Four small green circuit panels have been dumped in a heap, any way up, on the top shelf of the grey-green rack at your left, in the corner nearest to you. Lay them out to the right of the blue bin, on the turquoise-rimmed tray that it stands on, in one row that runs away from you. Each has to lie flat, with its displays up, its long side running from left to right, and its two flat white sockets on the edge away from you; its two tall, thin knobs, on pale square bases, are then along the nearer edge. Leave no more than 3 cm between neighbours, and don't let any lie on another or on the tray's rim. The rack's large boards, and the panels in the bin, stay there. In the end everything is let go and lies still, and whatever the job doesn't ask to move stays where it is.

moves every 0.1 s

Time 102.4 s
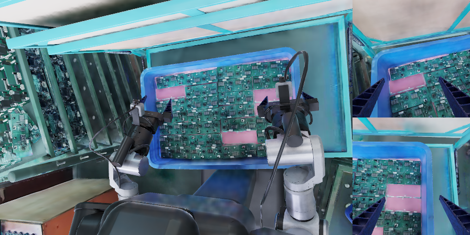C611 R507731266492583556599500513104e519694171 L396731265511558581599499487104e384686144

L487495497499499500500
L474490493497499499500
L459476487499499495500e446476489
L451464482501500491500e431456480
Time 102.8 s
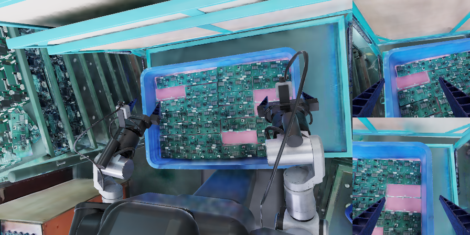C611 R507731266492583556599500513104e519694171 L384724261515559579599491488104e371680141

L452455478499500492500
L457449477498499492500
L465444478495498493500
L467444477491496495500
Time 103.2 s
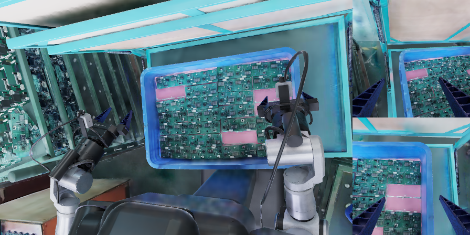C611 R507731266492583556599500513104e519694171 L368703252522562575597477491104e349656136

L473442480488495499500
L474443482485494502500
L480443487481493508500
L481445491477491513500
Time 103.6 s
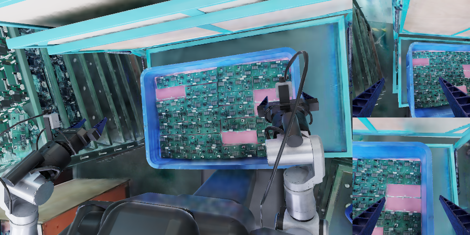C611 R507731266492583556599500513104e519694171 L359680245511581558598481508104e337632146

L489455500477492518500
L492465507478492521500
L500481515478493522500
L504492523480492522500
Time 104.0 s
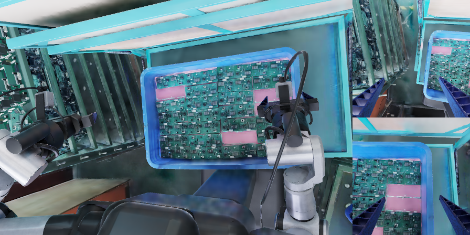C611 R507731266492583556599500513104e519694171 L357668249477593528596517521104e331606181

L506501523485494516500
L506506522489495510500
L503505512494497505500
L500502503
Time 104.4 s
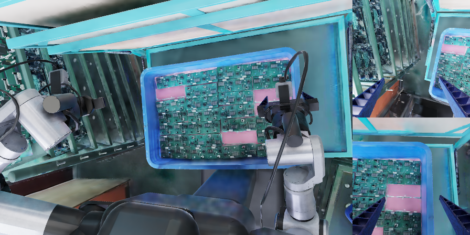C611 R507731266492583556599500513104e519694171 L360669256463592515592533523104e339597204

L499501499
L499501499
L499501499
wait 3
Le505489497
Le512476493
L500498501e516469491
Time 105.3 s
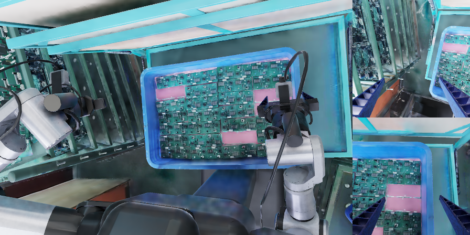C611 R507731266492583556599500513104e519694171 L359670255463592513591534523104e342592202

L500497501e519468491
L503497503e522468491
L506497505503501498500e526467491
L506495506503500498500e530465490
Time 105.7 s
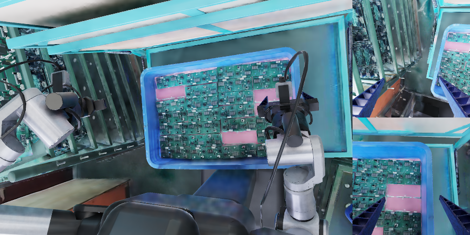C611 R507731266492583556599500513104e519694171 L359671254462592512591534522104e348583201

L504494506504500499500e527469490
L499494504503499499500
L497495502
L499497502
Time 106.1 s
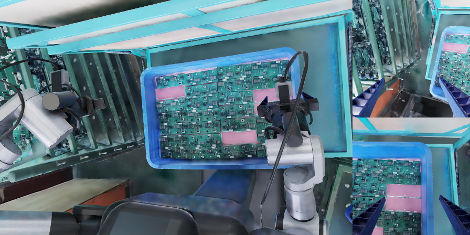C611 R507731266492583556599500513104e519694171 L359670255463592514592533523104e352578199

L500498502
hold
hold
hold
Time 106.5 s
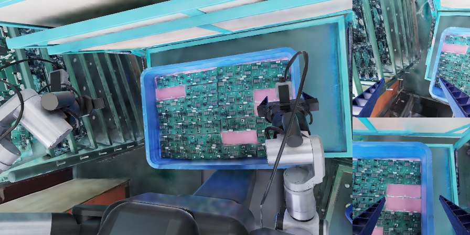C611 R507731266492583556599500513104e519694171 L359670255463592514592533523104e353577198

hold
hold
hold
L488495496499500501469
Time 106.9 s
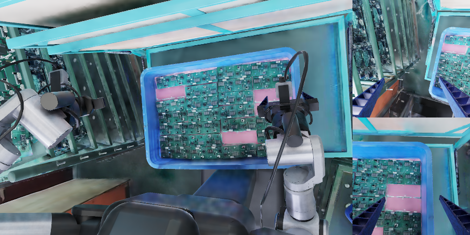C611 R507731266492583556599500513104e519694171 L358669255463592514592533523097e353577197

L476489493497500502469
L460482488495499502482
L448477485493498503500
L444477484491497502500
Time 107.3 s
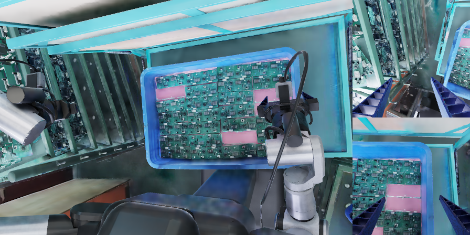C611 R507731266492583556599500513104e519694171 L340661250459591505590539520073e346582192

L443478485490496502500
L441480487490495502500
L440481488489496502500
L439480490486498505500e516489521
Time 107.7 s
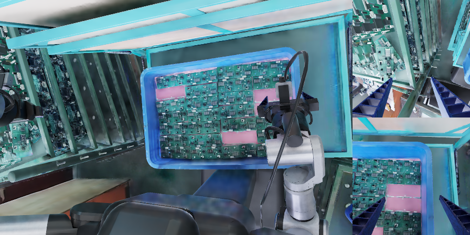C611 R507731266492583556599500513104e519694171 L316653245456589488588545515073e345584193

L439477494485500509500e522487532
L452486498488501510500
L465495500490502509500
L483499501494502505500
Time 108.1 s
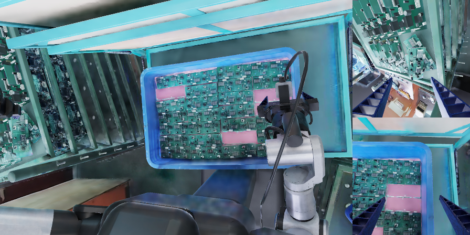C611 R507731266492583556599500513104e519694171 L298648245445580476582558504073e351581203

L495500500
hold
hold
L498512503503503499500
L496525505506505498500
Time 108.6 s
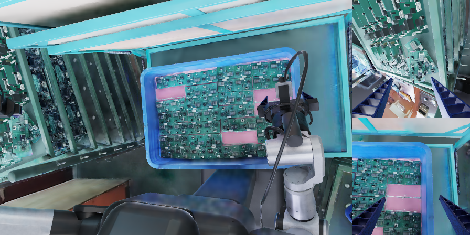C611 R507731266492583556599500513104e519694171 L297651246444580480582558503073e349583202

L487544500505505497500
L477556498504505497500
L480545494501502498500
L486528493
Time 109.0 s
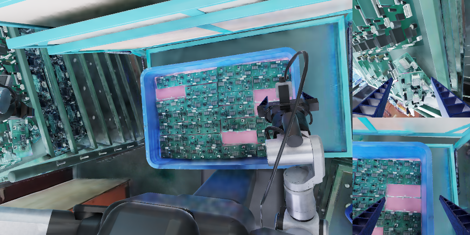C611 R507731266492583556599500513104e519694171 L289669246446583486584555501073e342589199

L491514497
L494509498
L497504500501500500460
L499502499500500500460
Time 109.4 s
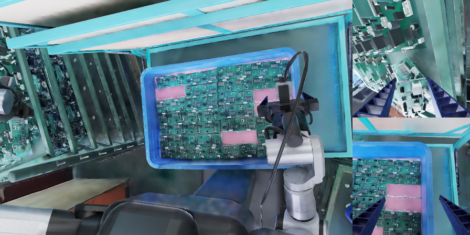C611 R507731266492583556599500513104e519694171 L287672245446583486584555501054e341591200

L501501500500500500460
L501501500500500500460
L501500500500500500460
L500500500500500500460
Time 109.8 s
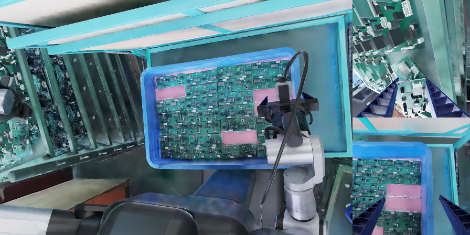C611 R507731266492583556599500513104e519694171 L287672245446583486584555501050e341590199

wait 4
L500493500
L500486500
R487492495497506508500e509499506 L504470501
R475484490494513517500e504500510 L507459502500499501490
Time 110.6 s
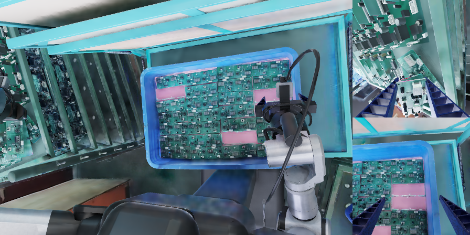C611 R503729265489584554599510506104e519694172 L288664245446583485584555501050e343588198

R464476487492516525500 L530461508504497505490
R459473485490520532500 L553468510506495508490
R457472487488520533500e479503510 L566484509509494508490
R457473487485518532500e485502511 L569497508512492508490
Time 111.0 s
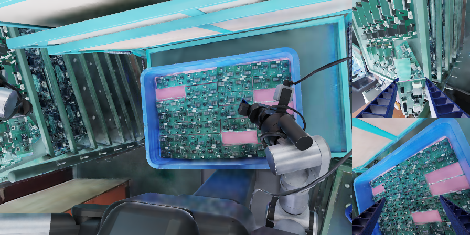C611 R485719259464581547582552474104e512696177 L310654248439578489576562519050e351579198

R456473486482516530500 L570509504513490507490
R453471486479516529500 L568516503515489506490
R451471485475514526500e517498521 L566524500516489504490
R450473484473511523500 L564528499517488503490
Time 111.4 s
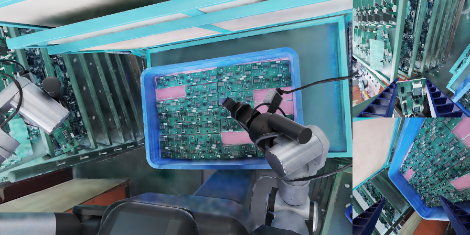C611 R464706253440573533544564438104e512695184 L338661248435576497565558549050e363572203

R451474486472510517500 L562533497517487500490
R453475484470510513500e506494533 L561535497517486498490
R458477485472509507500e506492537 L560537495516485496490
R460479487473509503500 L559539495516484494490
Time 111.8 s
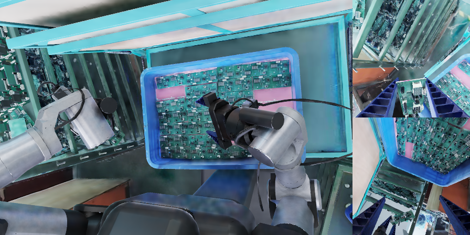C611 R445696247430571512520536409104e513693198 L364676247439579503551537578050e378570213

R462481487475509499500 L558540494515483491490e521510525
R465483486475510496500e497482544 L558540493514482488490e512514524
R470487487477511491500e498477546 L561536492511480483490
R471490489479512488500 L563532492509478480490
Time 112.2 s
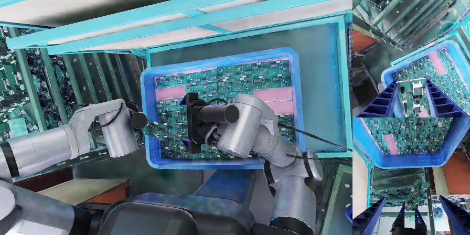C611 R431690243436577497502498400104e511686215 L390692243457590503529511595050e385574221

R476497490486509490500 L552520495507481485490
R482505491492506492500e492486519 L539509497505485490490e495509510
R492505495496503495500e500492511 L521503500503493495490e490508507
R498502499 L506501499
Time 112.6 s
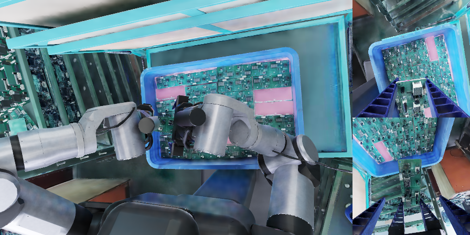C611 R425690240443582492494487401104e508680223 L403696242468595501512503599050e385577224

hold
hold
hold
R497503500500500500469
R495505501500500501469
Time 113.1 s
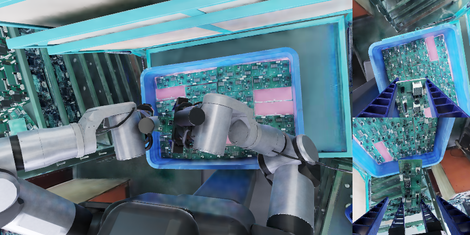C611 R425691240443582493494487401083e508680223 L403696242468595502513503599050e385577224

R487517500499500501482e510499501
R480528499498500501500e510500500
R485526497
R490517497
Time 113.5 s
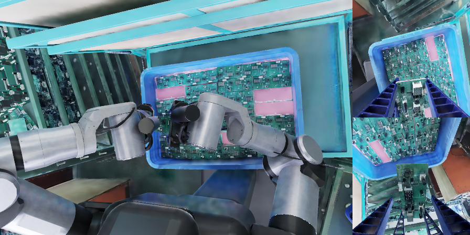C611 R418700240442581491494485401074e511681222 L403696242468595502513503599050e385577224

R493509498e508494507
R496505499e512490511
R500503501501499499460
R499501499500499500460
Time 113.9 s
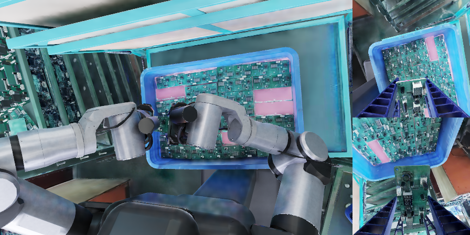C611 R417702240442581491495485401055e513679224 L403696242468595502513503599050e385577224

R499500500500500500460
R500500500500500500460
R500500500500500500460
R500500501500500500460
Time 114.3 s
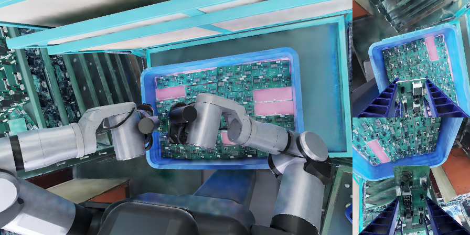C611 R417702240442581491495485401050e513679224 L403696242468595502513503599050e385577224

hold
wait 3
L501500500500500500524
L501500500500500500524
L500500500500500500519
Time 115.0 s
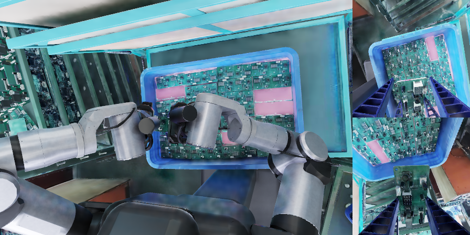C611 R417702240442581491495485401050e513679224 L403696242468595501513503599070e385577224

hold
hold
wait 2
R503506500 L503490501
R507513500 L507480501
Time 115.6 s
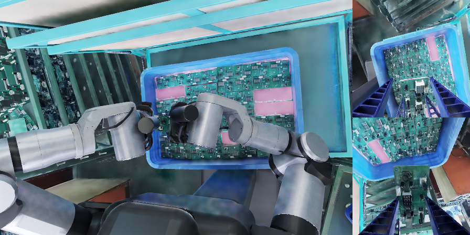C611 R418703240442581491495486401050e516679223 L403694241468595501512504599072e383576223

R535516498499500498490 L493467500499499504500
R561514497499499496490e552498485 L475460497497499508500e476494483
R571513500499499497490e560494479 L459463495495499510500e474498485
R570512499499500498490 L451470493493500512500
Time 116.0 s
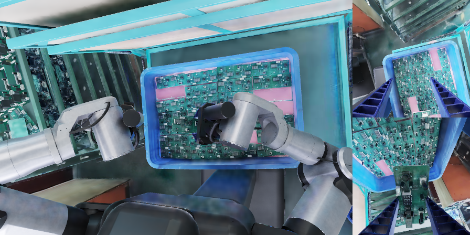C611 R442709239445583489496485401050e534678215 L391679239456590495511511599072e376574217

R569513498 L445473493491499514500
R569513497498501499490 L445474493490500513500
R569514497 L444475493489500513500
R569515498499502498490 L444475493488501513500
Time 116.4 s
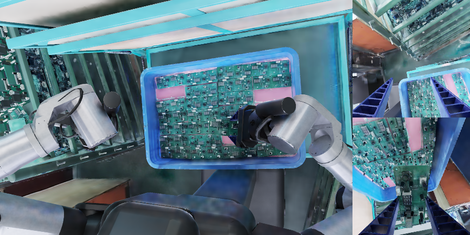C611 R471714237446584489496484401050e554672199 L367668237438577482509529595072e370574214

R570517497499502497490 L444476493486501511500
R569517496500502497490 L444477492485502510500
R569519496500503496490e518485463 L443479491482503508500e497499496
R569520495500502496490e512487467 L443479491480504506500e501497497
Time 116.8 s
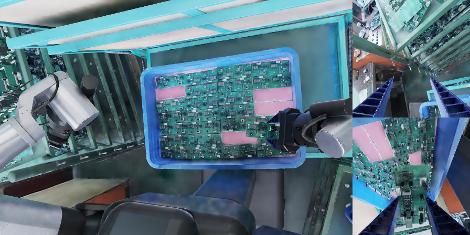C611 R499721236450586491495487401050e564665183 L343659234427561469509553584072e365576213

R569522492500501495490 L443479492480506502500
R569524491500502494490 L445482489479507497500
R567526490501501494490 L450487488480510491500e485500483
R565528491502501493490 L455491488482512487500e488497479
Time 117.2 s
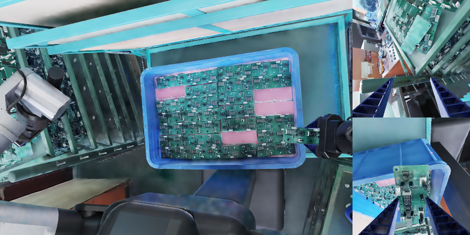C611 R527732232458590493495490401050e567660173 L320652231426556462526575560072e359577207

R563535490503500491490 L460493488486513484500
R560539488503499489490 L465497488488513481500
R547549485503497487490 L468500488491514479500e480504465
R534558483504495486490e487519486 L470501488493515478500e488501466
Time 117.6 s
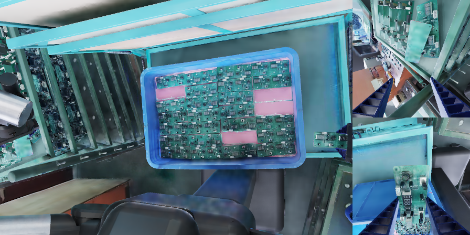C611 R551750227476597498498498400050e565661169 L305652226436569466559572535072e349579194

R509565480503493487490e481528488 L472502487496514478500
R491568483502493488490 L474505487498513478500
R483554488500495493490 L480507490499510483500
R487540494499498498490 L484508492501506488500e498501490
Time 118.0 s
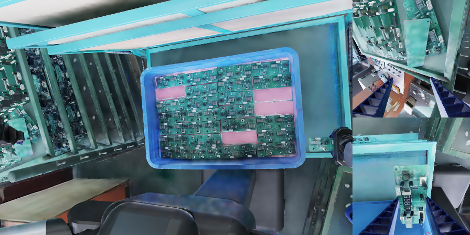C611 R550774222491600499507500400050e558671166 L296654222452583473583553518072e344581184

R495520498 L492505496501503494500e501498496
R497507497 L496499498
hold
R499501498
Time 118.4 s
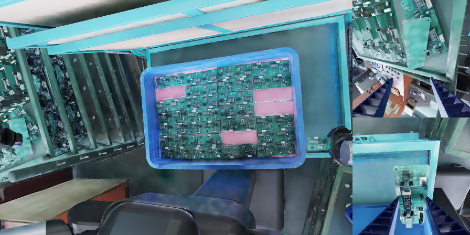C611 R549777222491600499507500400050e556673168 L295655221454585473584551517072e345581183

R499501498
R498501498
R498501498
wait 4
R496508499 L497510498501500497500
R492516498500499500490 L495520496501500494500
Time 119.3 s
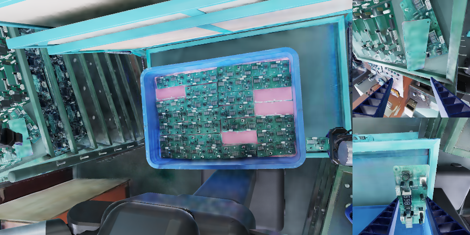C611 R547779222491600499507499400050e555674168 L294657221456586475586548517072e344582183

R489532497 L489536491501499494500
R490543498 L484547489502500495500
R493535497 L488538488500500497500
R498522499 L492523491
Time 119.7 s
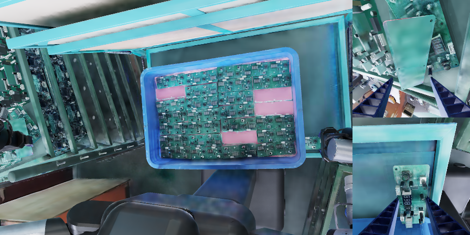C611 R544793221491600499508499400050e549681172 L288672218461589476588543517072e340586183

R501512501 L495513495
R500507500 L497509495
R501503501500499500514 L499505497500499500460
R500501501500499500512 L500503498500499500460
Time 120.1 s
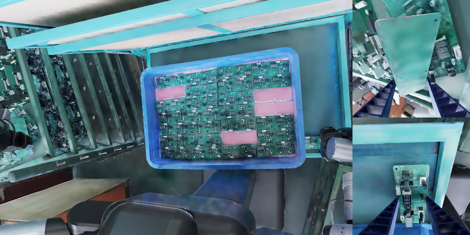C611 R544796221491600498508499400056e547682174 L287675217461589476588543517053e340587183

R500500501500500500509 L500502498500499500460
L500502498499500500460
L500501498499500500460
L501501499500500499460
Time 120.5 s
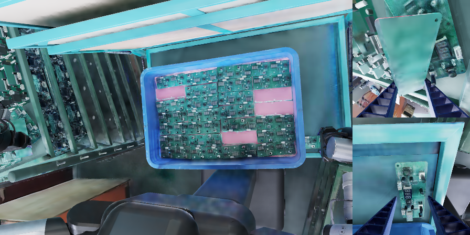C611 R544796221491600498508499400061e547682174 L287675217461589476588543517048e340587183

L501501499
hold
hold
hold
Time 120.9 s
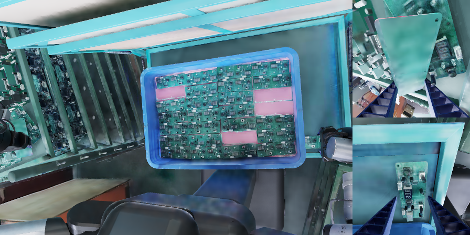C611 R544796221491600498508499400061e548681174 L287675217461589476589543518048e340587183

R500493500 L500493499
R501486500 L500486500
R505470500 L503470503500501500490
R506458500 L508459506500504500490
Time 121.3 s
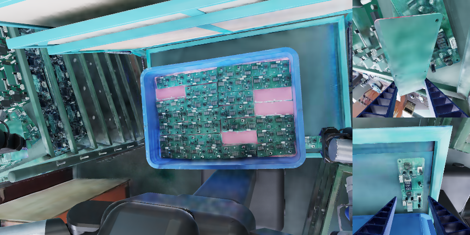C611 R544787221491600498508499400061e551678171 L289667216463589475589542516048e342585182

R502444504496505505500 L529460516499513496490
R497435506492511509500 L551466523498521492490
R492432513489516511514 L562475527499525490490
R483434512486518515514e508492516 L564482526499526489490
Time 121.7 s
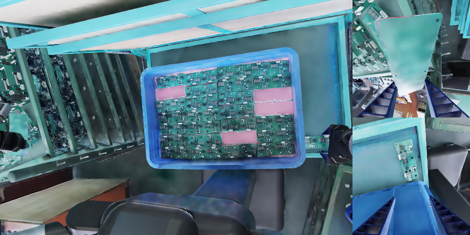C611 R540761223473596487489484402070e559671172 L310655224468593482595530487048e346579178

R476437515485521517508e504497521 L566489525499527489490
R470439515483524517500 L567493525501528490490e506494498
R465443514480522518500 L567500525502530490490e504496498
R461446515479522519500 L566503524503530490490
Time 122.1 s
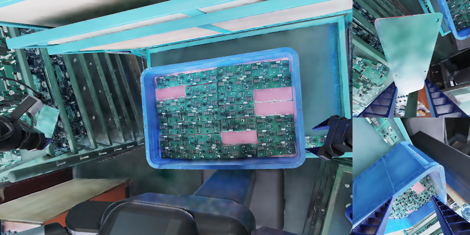C611 R525736229442579478466452419074e560670181 L339654233479597493585515449048e347578177

R456450515478522520500e502496519 L567508523505531490490
R453453514477520520500e502496515 L567510523507532491490
R452459513474517519500 L567514521508534492490
R448459514473514520500 L567517521509535492490
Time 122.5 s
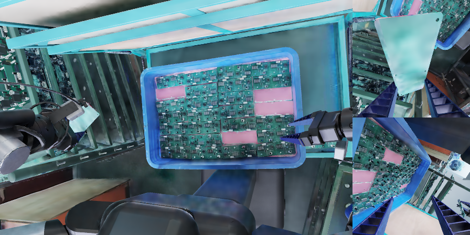C611 R505716236415547477467418454074e558671188 L367660241494599509554511416048e343583180

R446460513472510521500 L566519520511535492490
R445462514471508521500e486510517 L565520520512536493490
R444463514470505521500e484509520 L565522519513538493490
R445466514469502519500 L564523519513538493490
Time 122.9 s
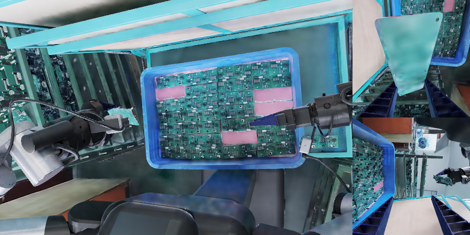C611 R481699243403506475495400498074e550677196 L395668250516595525505525403048e342585188

R444465516469498520500 L564521519514538493490
R445464517469496521500 L564520520514538494490
R446462517470494520500 L565517520515536494490
R447461518470493519500 L565515522516535494490e526495546
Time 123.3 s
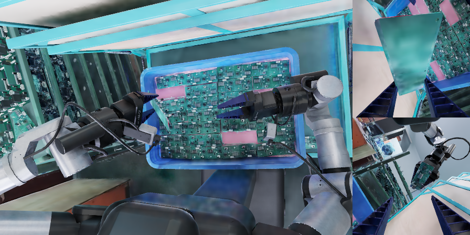C611 R458683251410464476524413543074e534684204 L423676259541586531458548423048e352579200

R458468513479495514500 L549511516512525496490e524497538
R469477506488497509500e483504506 L534506512509515498490
R486487503495498505500e495500504 L517502507505507500490
R495497499 L505501502
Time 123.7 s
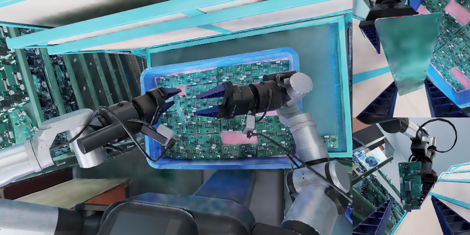C611 R448675255416450479532424557074e526686208 L435678262549581531446556438048e361577210

hold
hold
R501499498
hold
hold
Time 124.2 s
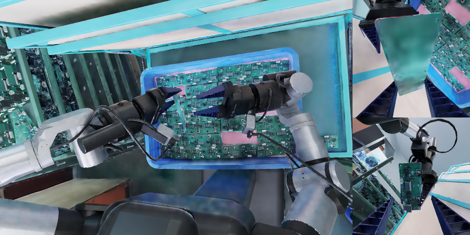C611 R448674254416449479532424557074e526686208 L435678263549581531446556438048e361577210

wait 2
R489495498
R478490495
R474489494
R478489494
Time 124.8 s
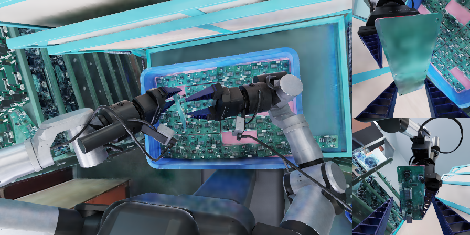C611 R440670253417449479532424557074e524688206 L436678263549581531446556438048e361577210

R485492496
R490496498
R494499500499500499460
R497500500499500499460
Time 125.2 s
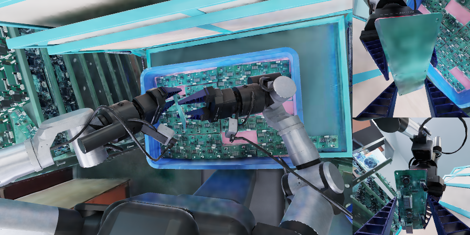C611 R437668252417449478531424557055e523688206 L436678263549581531446556438048e361577210

R498501501500501499460
R499502502500501499460
R499502502500500499460
R499502501500500499460
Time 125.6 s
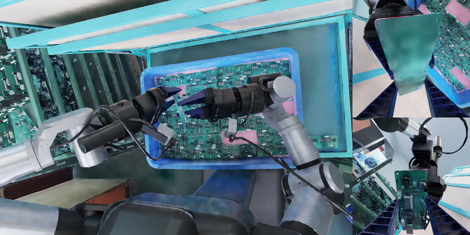C611 R437668252417449478531424557050e524688206 L436678263549581531446557438048e361577210

hold
hold
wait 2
L500500499500500499526
L500500499500500499526
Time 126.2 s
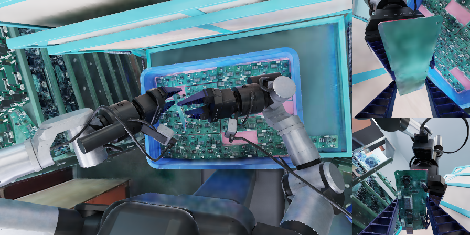C611 R436669252416450479530424557050e524688206 L436678263550581531446557438060e361577210

L500500500500500500521
R501497500 L498501501
R501497500
R501498500
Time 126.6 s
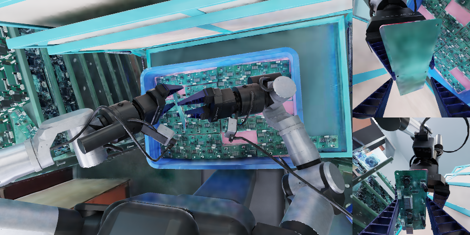C611 R437669252416450479530424558050e524688206 L436678263550581531446557438072e360577209

hold
R507507501502501499490 L496495499
R514515502504502498490 L494490496
R533529497515505489490 L482479491498494503500
R547539491525508481490 L470471486496488506500
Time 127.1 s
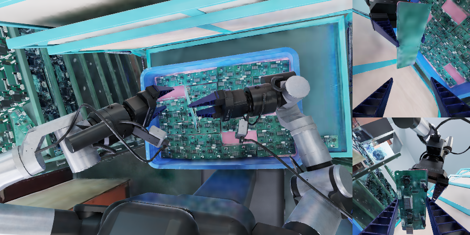C611 R446678251410464477524413543050e531686204 L428673260544584532449552432072e354578204

R556538491529507479490 L464477488492478509500e485503475
R555536490529504479490 L459489492489469511500e505491489
R556535493529503479490 L456493494488466510500
R557535493528501480490 L452494493488464509500
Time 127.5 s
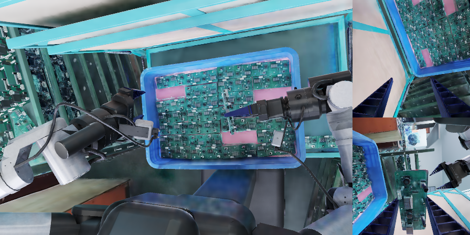C611 R469694247403505477494400502050e550677197 L410668256515594530481532407072e353576197

R558534494526499480490 L448493492488461507500
R559534495525498479490 L447493490488460505500
R559534496525496480490 L444492489488459502500
R559533496524495480490 L441490488488459501500
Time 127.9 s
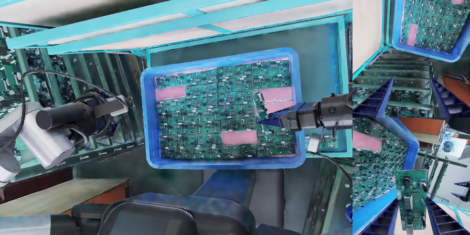C611 R494709245412543482465413465050e561667191 L386665252495599514537515408072e354575195

R559534497522493480490 L439488488488458500500
R559534498522492480490 L438488487489458499500
R558535499521491480490 L437487487490460499500
R558535499520489479490 L436487487490462499500
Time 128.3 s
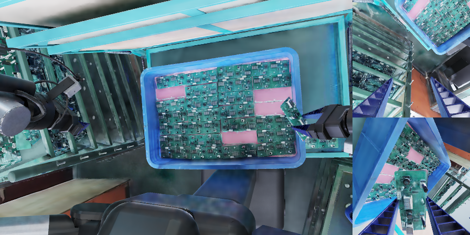C611 R519724243432573489449443435050e566660185 L359660246492599492583502444072e349579194

R557536499519486479490 L436487488491463500500e492509504
R556538498518484478490 L435488487491464501500
R553541497517481477490 L436489489493466504500
R551543496516477477490 L434491490494467506500
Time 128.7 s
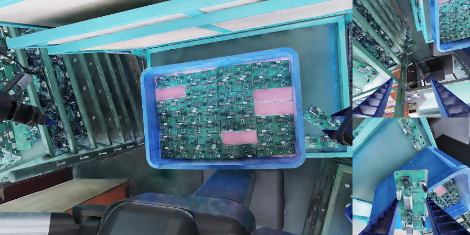C611 R543741242463593497458481412050e568657181 L332655242497597478600502491072e348582198

R541549494512473477490 L433494492498466510500
R533552493509471477490 L431497493500466513500e503510526
R509558493506471482490e485527502 L432501496504466517500e501510521
R493563492503472485490e477536505 L431506499508464521500
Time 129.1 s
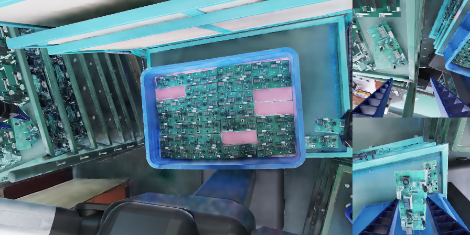C611 R554764239495600500496499400050e565663181 L304655241488597478588521542072e348586207

R485551494501483492490 L451511501509473517500
R489537497500493497490 L468514501507482513500
R497519500 L487509501503492506500
R499506500 L498503500
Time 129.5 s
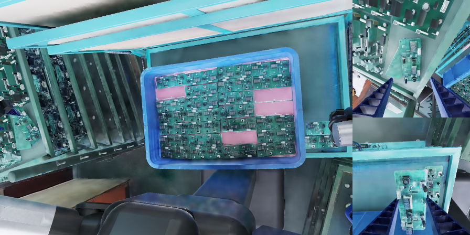C611 R550777237500600499507499400050e559671183 L292659242478596482573528562072e347588207

R501500502
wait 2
R495507500 L494502508503502506500
R489515499 L488504514506503511500
R485532496500500499490 L479521516507504513500
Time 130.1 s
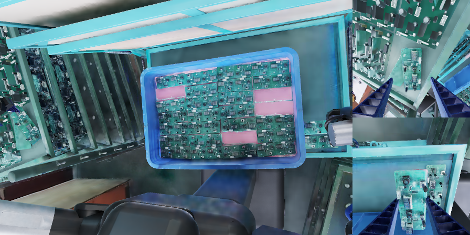C611 R548782237501600500507500400050e556674184 L288661246466594489571533563072e347586205

R487544497 L469537516507504515500
R492535496 L478536505503502508500
R500522498 L489528497
R502513500 L493517499
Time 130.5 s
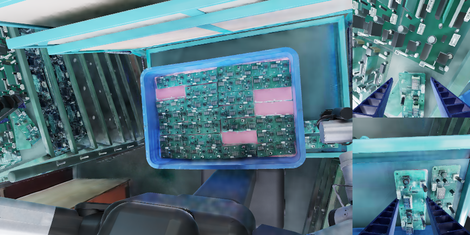C611 R545794237502600500507500400050e550680188 L280674249457590494569537563072e345589205

R499508499 L495510500
R499504500500500500514 L498504500500500500460
R499502500500500500512 L499501500500500500460
R499501500500500500509 L500500501500501500460
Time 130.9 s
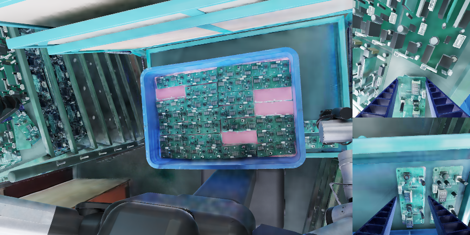C611 R545796237502600500507500400061e548681188 L279675248457590494569537563050e345590206

L500500501500501499460
L500500501500500499460
L500500501500500500460
hold
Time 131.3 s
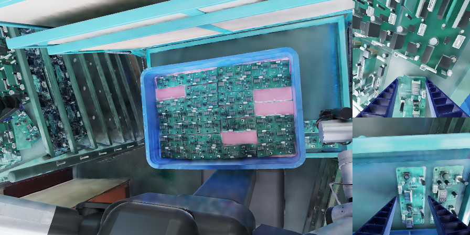C611 R545796237502600500507500400061e548681188 L279676249457590494569537562050e345590206

hold
hold
hold
R500492500 L500494500
R500485500 L500488500
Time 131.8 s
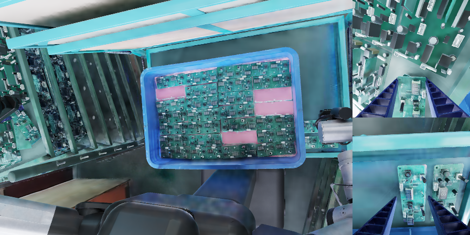C611 R545794237502600501507500400061e550679188 L279674249458590494569537562050e345589206

R502469499 L500476501
R503457499 L501467500
R500442505499500501500 L514460501499496506490
R496433509499501503500 L527458500496493511490
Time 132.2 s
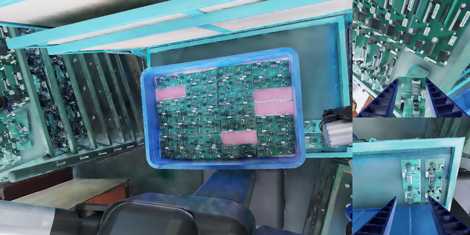C611 R545774238500600499506499400061e558672184 L283660249453588491564541565050e350583205

R487430515500500504514 L541468499496493513490
R478432513499499505514e511485503 L547479497498491514490
R467437513500498507508e505492506 L552493496501492512490
R461440514500498508500 L553502496504493511490
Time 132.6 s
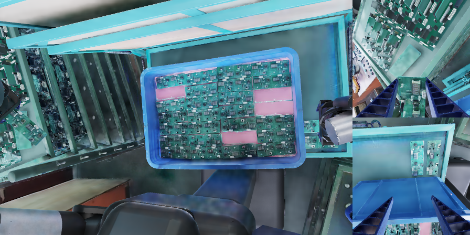C611 R534748243491600498506499400074e563665185 L303653248438577485545551573050e368571206

R454445510500497509500 L552513495507493508490
R450449509501497509500 L551519497509494505490e521490495
R445455505501496510500 L549526497510495502490e509494494
R441458504502496510500 L549530500511495500490
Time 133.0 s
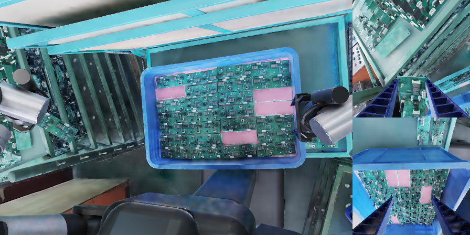C611 R512727247477597499510501400074e562665193 L323661246435575490533540585050e377566205

R439462502501496509500 L547532500511495498490
R438464500501496509500e489500530 L544534499511495496490e499501502
R436467499501496509500e487498532 L543535499511494494490e490504503
R436469500502496508500 L545536500510494492490
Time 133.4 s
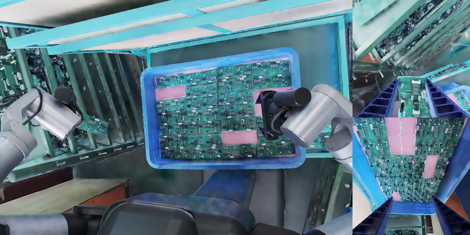C611 R485713249464593499513504401074e556666205 L342675247441581498526522594050e379567207

R433470500502497508500 L544536502509493491490
R435471500502498507500 L543535502509491490490e494509514
R435472500502498506500e467497539 L545532503508490489490e488511514
R435473500502498505500e464492539 L548531504507490488490
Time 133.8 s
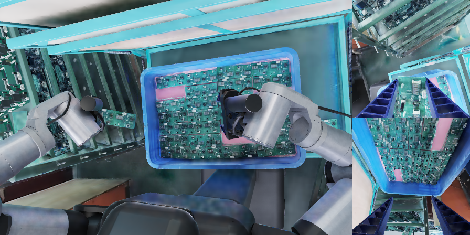C611 R457701250454589501514508401074e543667221 L361689248454589502514505599050e378570213

R434474502502499505500 L549526507505489488490
R433474502502500505500 L550522507503488489490e497514519
R433476503502501504500 L552515512503487490490e498515520
R433477504502501504500 L553510513501487491490
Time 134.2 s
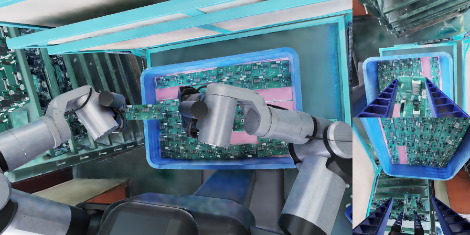C611 R428690253448585505512512401074e523665234 L382697250469595498495500600050e379575220

R447486503 L542505512501491495490
R462495503500501501500 L530502509501495498490
R481500502 L515501504e498506506
R495501500e500495503 L505500502e492505503
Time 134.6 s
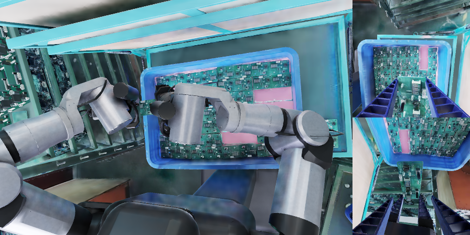C611 R415688254447584506511513401074e511662238 L392698253472596497488500599050e383577224

Re504496502
R502501501
hold
hold
R498513502499501499500
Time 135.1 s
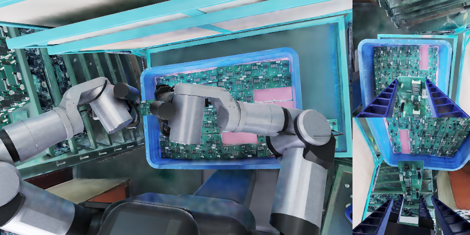C611 R415689255447585506510513401074e511662239 L393698253472596497488500599050e382578224

R495525504499502498500
R491528502
R488523500
R491516499
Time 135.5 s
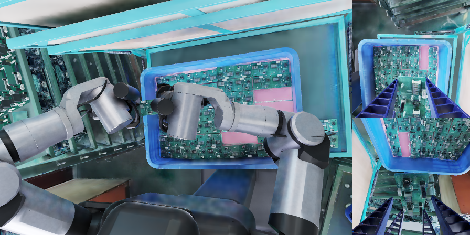C611 R411698256448585506509512401074e510665237 L393698253472596497488500599050e382578224

R494510499
R497505500500500500460e500497502
R499502500500500500460e501496503
R500500501500500500460
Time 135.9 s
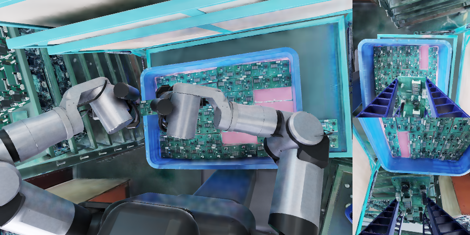C611 R410700256448585506509512401050e509665237 L393698253472596497488500599050e382578224

R500500500500500500460
R500500500500500500460
R500500500500500500460
hold
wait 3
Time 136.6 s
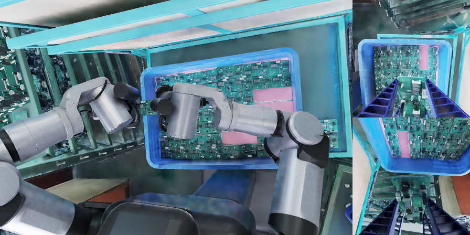C611 R410700256448585506509512401050e509665237 L393698253472596497488500599050e382578224

L499500500500500500522
L499500500500500500522
L500500500500499500518
hold
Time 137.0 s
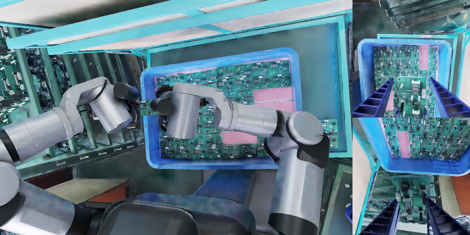C611 R410700256448585506509512401050e510665237 L393698253473596497487500599070e382577224

hold
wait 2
R503507500 L502493500
R507514500500500499490 L504485500
R534516503498500497490 L498472500500498501500
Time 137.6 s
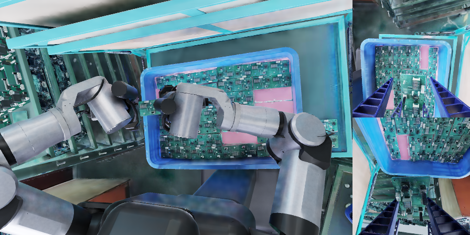C611 R414704256449586505509511401050e513666235 L393693252472596495485501599070e380576222

R557514506497499497490 L489464498500495502500e479492481
R568513509497500497490 L475468494500490504500e475495480
R567512506496501497490 L466474491499488505500
R567511505497501497490e544505475 L461477488498486505500
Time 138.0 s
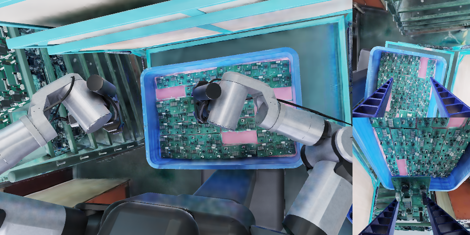C611 R441709258453588501510506401050e533666229 L381681249467594489471501596070e371574214

R567511505497501498490e541504472 L460478488498485504500
R567511504497502498490 L459479487498485503500
R569512505497502497490 L460480486498485503500
R568512503498502497490 L460480486498485503500
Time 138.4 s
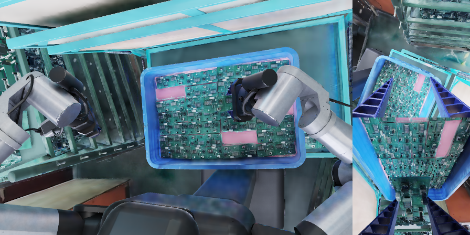C611 R469714258455589498509502400050e550665217 L363673243466591478450502587070e363574207

R568512504499503496490 L459480486498484502500
R567512504499503496490e525493472 L459481486498483502500
R567513504499503496490e520494473 L459482486498483502500
R568515501499503496490 L459483485498482501500
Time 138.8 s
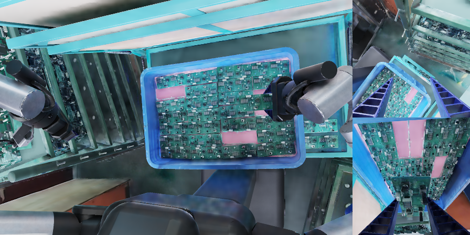C611 R497719259460592498506500400050e560661205 L346665237470589466430504571070e355576201

R568516501499502495490 L459483484498481500500
R567518502500503495490 L458484484499480500500
R566519501500503495490 L457486485499479500500e497502497
R565523499500503493490 L456488485500478500500e499501501
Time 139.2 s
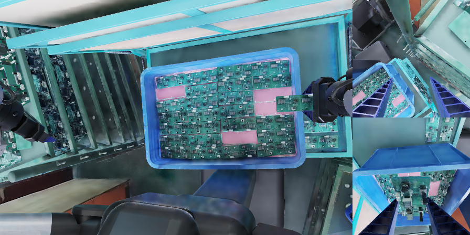C611 R525727259467595499503500400050e566656197 L328659231482588457412506548070e351579198

R564525500501503493490 L455489484501477502500
R561533498501502492490e500506490 L455495486505477502500
R558539496501502490490e497511493 L454499489508477503500
R539550492500500490490 L453502493511479505500e491508496
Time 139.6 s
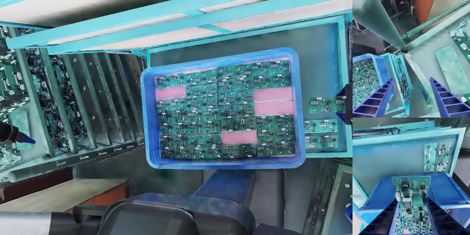C611 R549741257481598501502502400050e566658194 L309657227493592461401500517070e346583197

R526559491500499489490 L452505496514480507500e492506492
R501565488499497491490 L450508497516482509500
R486564490499495492490 L453510500519484510500
R482552493499496496490 L465510501515489508500
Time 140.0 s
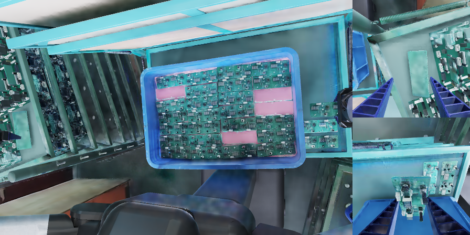C611 R550767254494600500506500400050e559668195 L289660227489598482401487490070e343585191

R489538495 L478511501510494505500
R497519498 L491508501505497503500
R499506498 L499503500
R500500501
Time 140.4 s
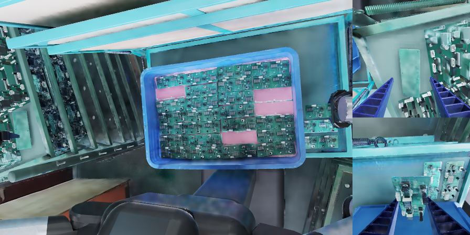C611 R548774253494600499506500400050e555672197 L285663227486598487403484485070e342585188

hold
hold
R494508499501500499490 L500505501
R489516498502500500490 L500509500502500499500
R485533495502500501490 L499518498
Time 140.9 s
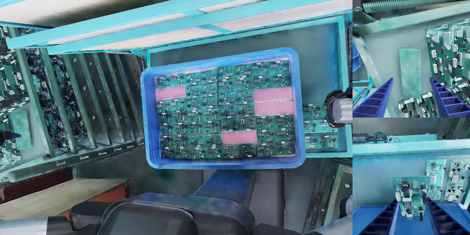C611 R545779253494600502506503400050e553674197 L285665227486598489402485484070e341586187

R490545496 L499524498502500498500
R493536496 L499527497
R499521499 L498525497
R501511500 L499519498
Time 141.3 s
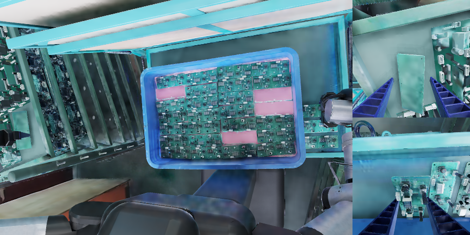C611 R543791253495600503506503400050e546679201 L284675227488599491402487484070e339588187

R498507498 L499512497
R500509500 L499507497
R501513500 L500505498
R501508499500501500514 L500503499500500500460
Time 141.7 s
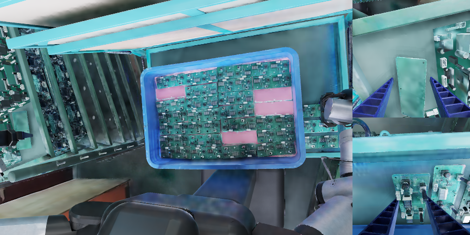C611 R544795253495600503507503400051e543680203 L284678226488599491402486484064e339589187

R500503499500501500511 L500502499500500500460
R500501499500500500509 L500501499500500500460
L500501500500500500460
L500501500500500500460
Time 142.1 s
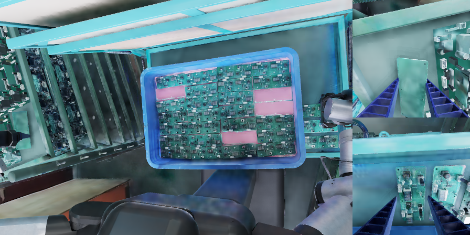C611 R544795253495600503506503400060e543680203 L284678226488599491402486484048e339589187

L500501500500500500460
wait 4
R500495500 L500493500
R500489500 L500486500
R504474498 L504469502500503500490
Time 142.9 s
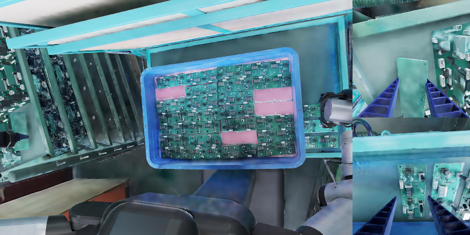C611 R544792253494600503506503400060e545679201 L284674225488599490402487485048e340587186

R504463497 L508457504499505500490
R501446499496504505500 L530456511498518498490
R496434498492508511500 L551460515496530495490
R489430500489513515515 L564468516495535492490
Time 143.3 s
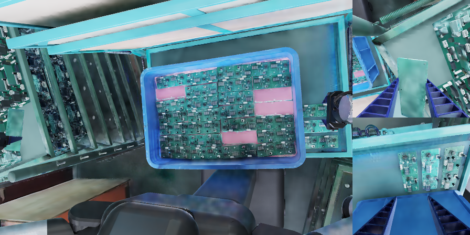C611 R542769251483598496497495400063e556671196 L300658229490599488402492516048e346580184

R480432497486516519515 L566474516495536491490
R472434497484518522508e504491509 L569480515496537490490
R469437497483520522500e501495507 L569483515498537488490
R461441496481521524500 L571488514500537487490
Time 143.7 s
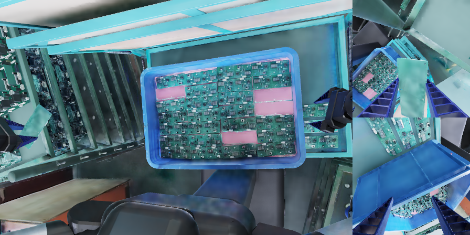C611 R528742250448584483476467409074e558668199 L329650234499599486424508565048e350576182

R460443494481520524500 L571491514501537486490
R457445493480519524500 L572494512503538485490e501499501
R455447491478517525500 L572496512506537485490e500500501
R452450491477514525500e500504491 L570500510509536486490
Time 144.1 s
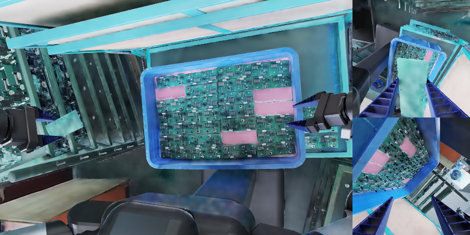C611 R508718248416551482473432432074e557670197 L359649238514598489473515595048e349577182

R451451490477512525500e500505487 L571502510511537485490
R451456489476509524500 L572504509514538485490
R448455489476507526500 L572506509517537486490
R447454490476503526500 L572508509520537487490
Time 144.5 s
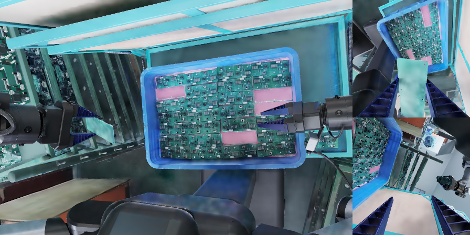C611 R486697245402508483498407464074e552676191 L390651242532595498528492596048e343583184

R448455490476501526500e480520489 L571510508521537488490
R448454490475498527500e477520491 L570511508522536491490
R448455488475495527500 L570512508523535492490
R448453489477493526500 L569514508523534494490
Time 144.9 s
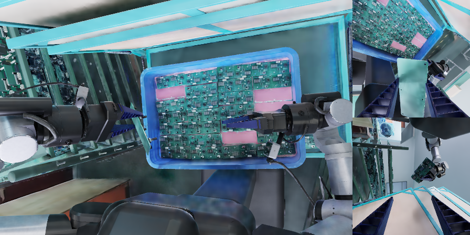C611 R464677242408463485538407498074e541685187 L420655246548587509568457559048e345583192

R450452490478492526500 L568514508522533495490
R462461492484494519500 L553511506516524497490
R472472493490497511500 L539509504510516498490
R487486497496499505500 L520505502505508499490
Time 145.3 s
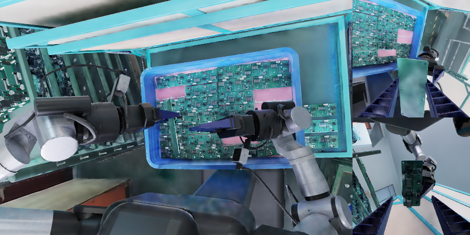C611 R450663240421439490558421518074e530692184 L440659248556582511579443525048e354578202

R496496498 L505502500
hold
hold
hold
R490492498499499500500
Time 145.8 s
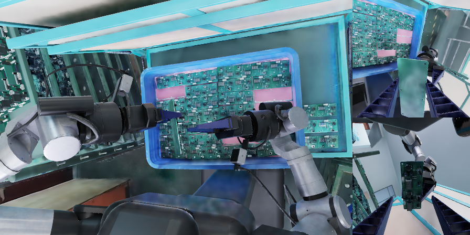C611 R448662240422439490559421519074e529692184 L441659248556582511579443524048e355577203

R480484496498499499500
R477482494
R480484495
R486489497
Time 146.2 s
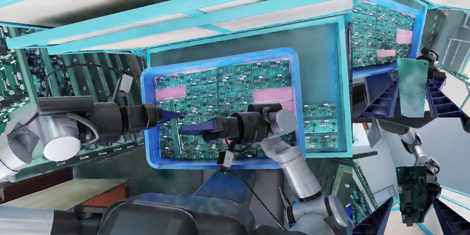C611 R440656239421439490558421520074e527693183 L441659248556582511579443524048e355577203

R491493498
R495498499500500500460
R498500499500500500460
R499501500500500499460e505498502
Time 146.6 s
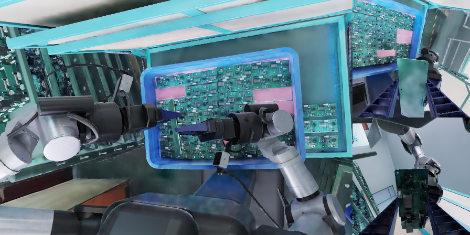C611 R439654238421439490559422520050e526693184 L441659248556582511579443524048e355577203

R500500500500500500460e505498503
R500500500500500500460
R500501500500500500460
hold
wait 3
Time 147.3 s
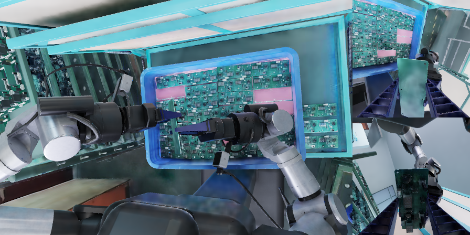C611 R439654238421439490559422520050e527692184 L441659248556582511579443524048e355577203

L500500500500500500526
L500500500500500500526
L500500500500500500521
hold
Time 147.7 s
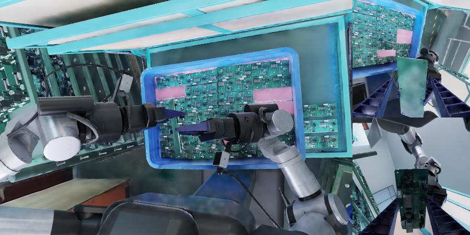C611 R439655238421439490558421520050e527692184 L441659248556582511579443524072e355577202

hold
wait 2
R507508501502501498490 L498496499
R514518503503502496490 L495492498
R530534511511506485490 L489483498
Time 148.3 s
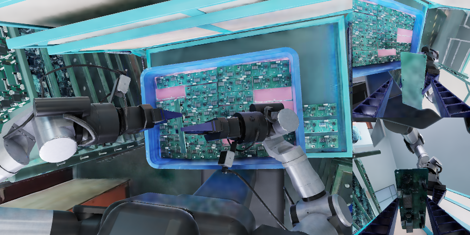C611 R443660239417445489553417515050e531690185 L439657247556582510579444524072e353578201

R542546515519509476490 L485477498
R550548518523508473490 L484474499
R551546516523505472490 L483474498
R553543517523503472490 L487480499
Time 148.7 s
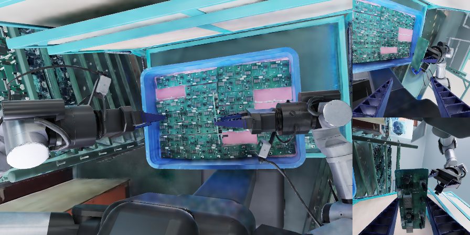C611 R463680244402486486516403482050e549680188 L433647246556582510579444524072e348581195

R554542515522501473490 L491485500
R556541516522500474490 L495492500
R557541516522499474490 L498497501
R557539516521497475490
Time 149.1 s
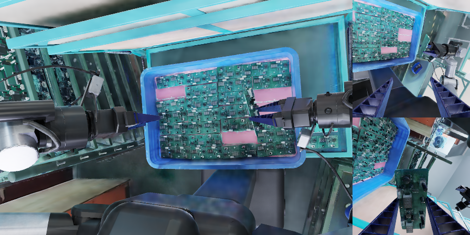C611 R487699249405530488479415452050e560669191 L431644246556582511579443524072e346582194

R557538515520496475490
R558538516519495475490
R558538515518493476490
R557539515518491476490
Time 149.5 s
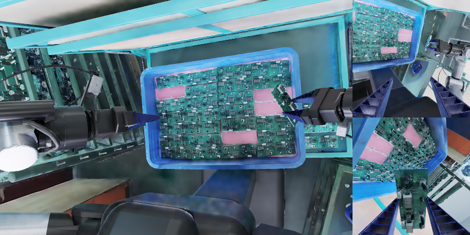C611 R512715255425566493458445428050e565660194 L431644246556582511579443524072e346582194

R556540514517490475490
R555541516516489475490
R554541516516487475490
R552544517515484474490
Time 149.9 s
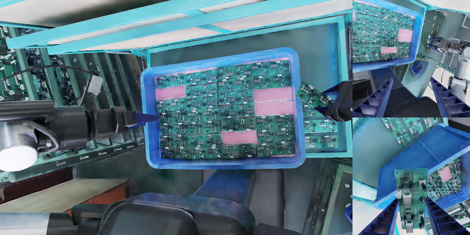C611 R535733260457590500460481410050e566657196 L431644246556582511579443524072e346582194

R550546517513482473490e493508507
R540551517511480472490e488515510
R530555517510478473490
R508560514508477477490
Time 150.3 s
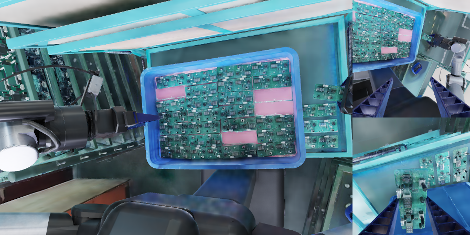C611 R552756267497600507488507401050e561663201 L431644246556582511579443524072e346582194

R492564511505478480490
R485553506502486489490
R489539502501494496490
R498519502
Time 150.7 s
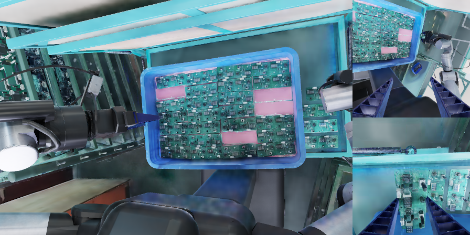C611 R548775269510599510507510401050e552672205 L431644246556582511579443524072e346582194

R498505500
R500499503
R500500502
hold
R501500502
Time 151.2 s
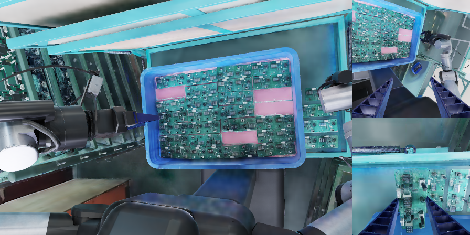C611 R548776269510599510508510401050e551672205 L431644246556582511579443524072e346582194

hold
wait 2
R492508498501500502490
R484517495502500504490
R485535494501499504490
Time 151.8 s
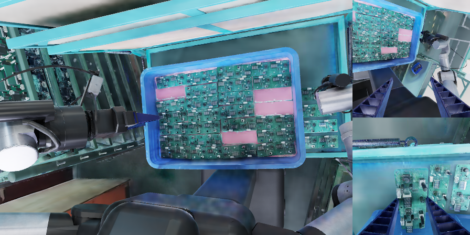C611 R544781269506599513508513401050e548674205 L431644246556582511579443524072e346582194

R489547497501499503490
R495536497
R502519498
R503509501
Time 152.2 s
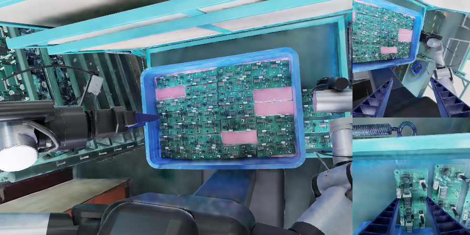C611 R542793269504599514508514401050e539679210 L431644246556582511579443524072e346582194

R500506501
R500503500
hold
hold
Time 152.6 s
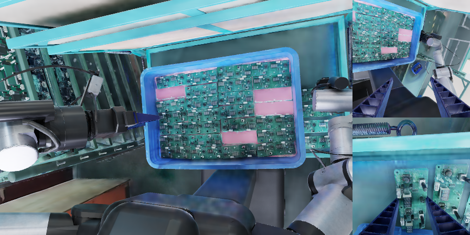C611 R542794269504599514508514401050e538679211 L431644246556582511579443524072e346582194

hold
R500500500500500500514
R500500500500500500512
R500500500500500500509
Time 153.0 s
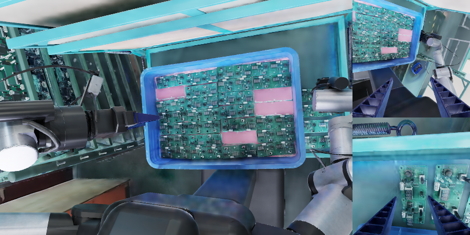C611 R542794269504599514508514401060e538679211 L431644246556582511579443524072e346582194

hold
hold
hold
R500491498
R499482497
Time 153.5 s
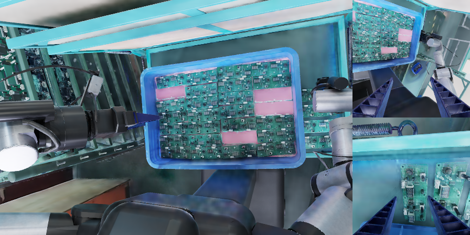C611 R542791269504599515507514401061e541678209 L431644246556582511579443524072e346582194

R500470494
R498461492
R505454494
R511452495
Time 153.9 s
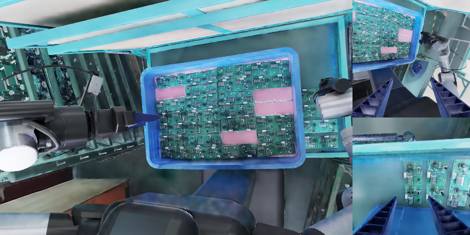C611 R543775267504599514507514401061e553673201 L431644246556582511579443524072e346582194

R512464497
R508478498
R504491498e502499496
R503497499e499503497
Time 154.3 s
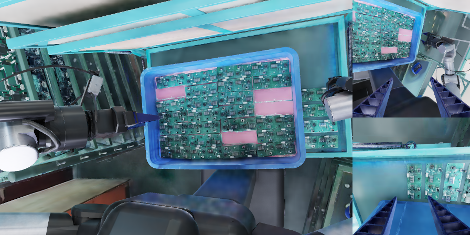C611 R546767267504599515508514401061e558668199 L431644246556582511579443524072e346582194

R501501497
R502501497
R501500498
hold
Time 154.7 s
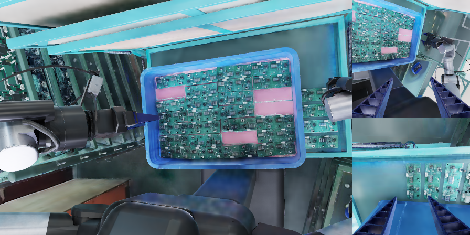C611 R546767266504599514507514401061e557669198 L431644246556582511579443524072e346582194

hold
hold
hold
hold
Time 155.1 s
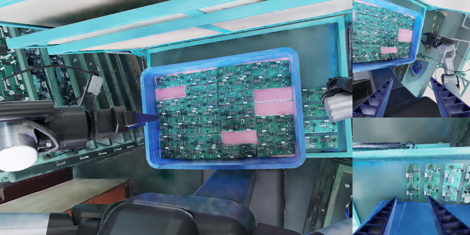C611 R546767266504599514508514401061e557669198 L431644246556582511579443524072e346582194

hold
hold
hold
hold
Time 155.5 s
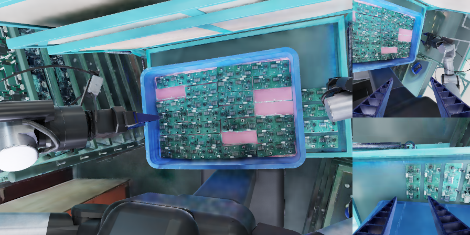C611 R546767266504599514508514401061e557669198 L431644246556582511579443524072e346582194

hold
hold
hold
hold
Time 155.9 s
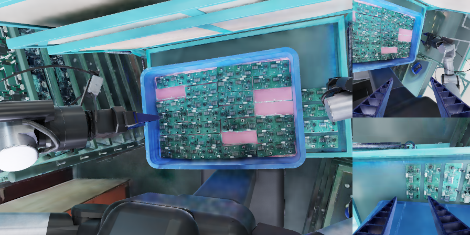C611 R546767266504599514508514401061e557669198 L431644246556582511579443524072e346582194

done
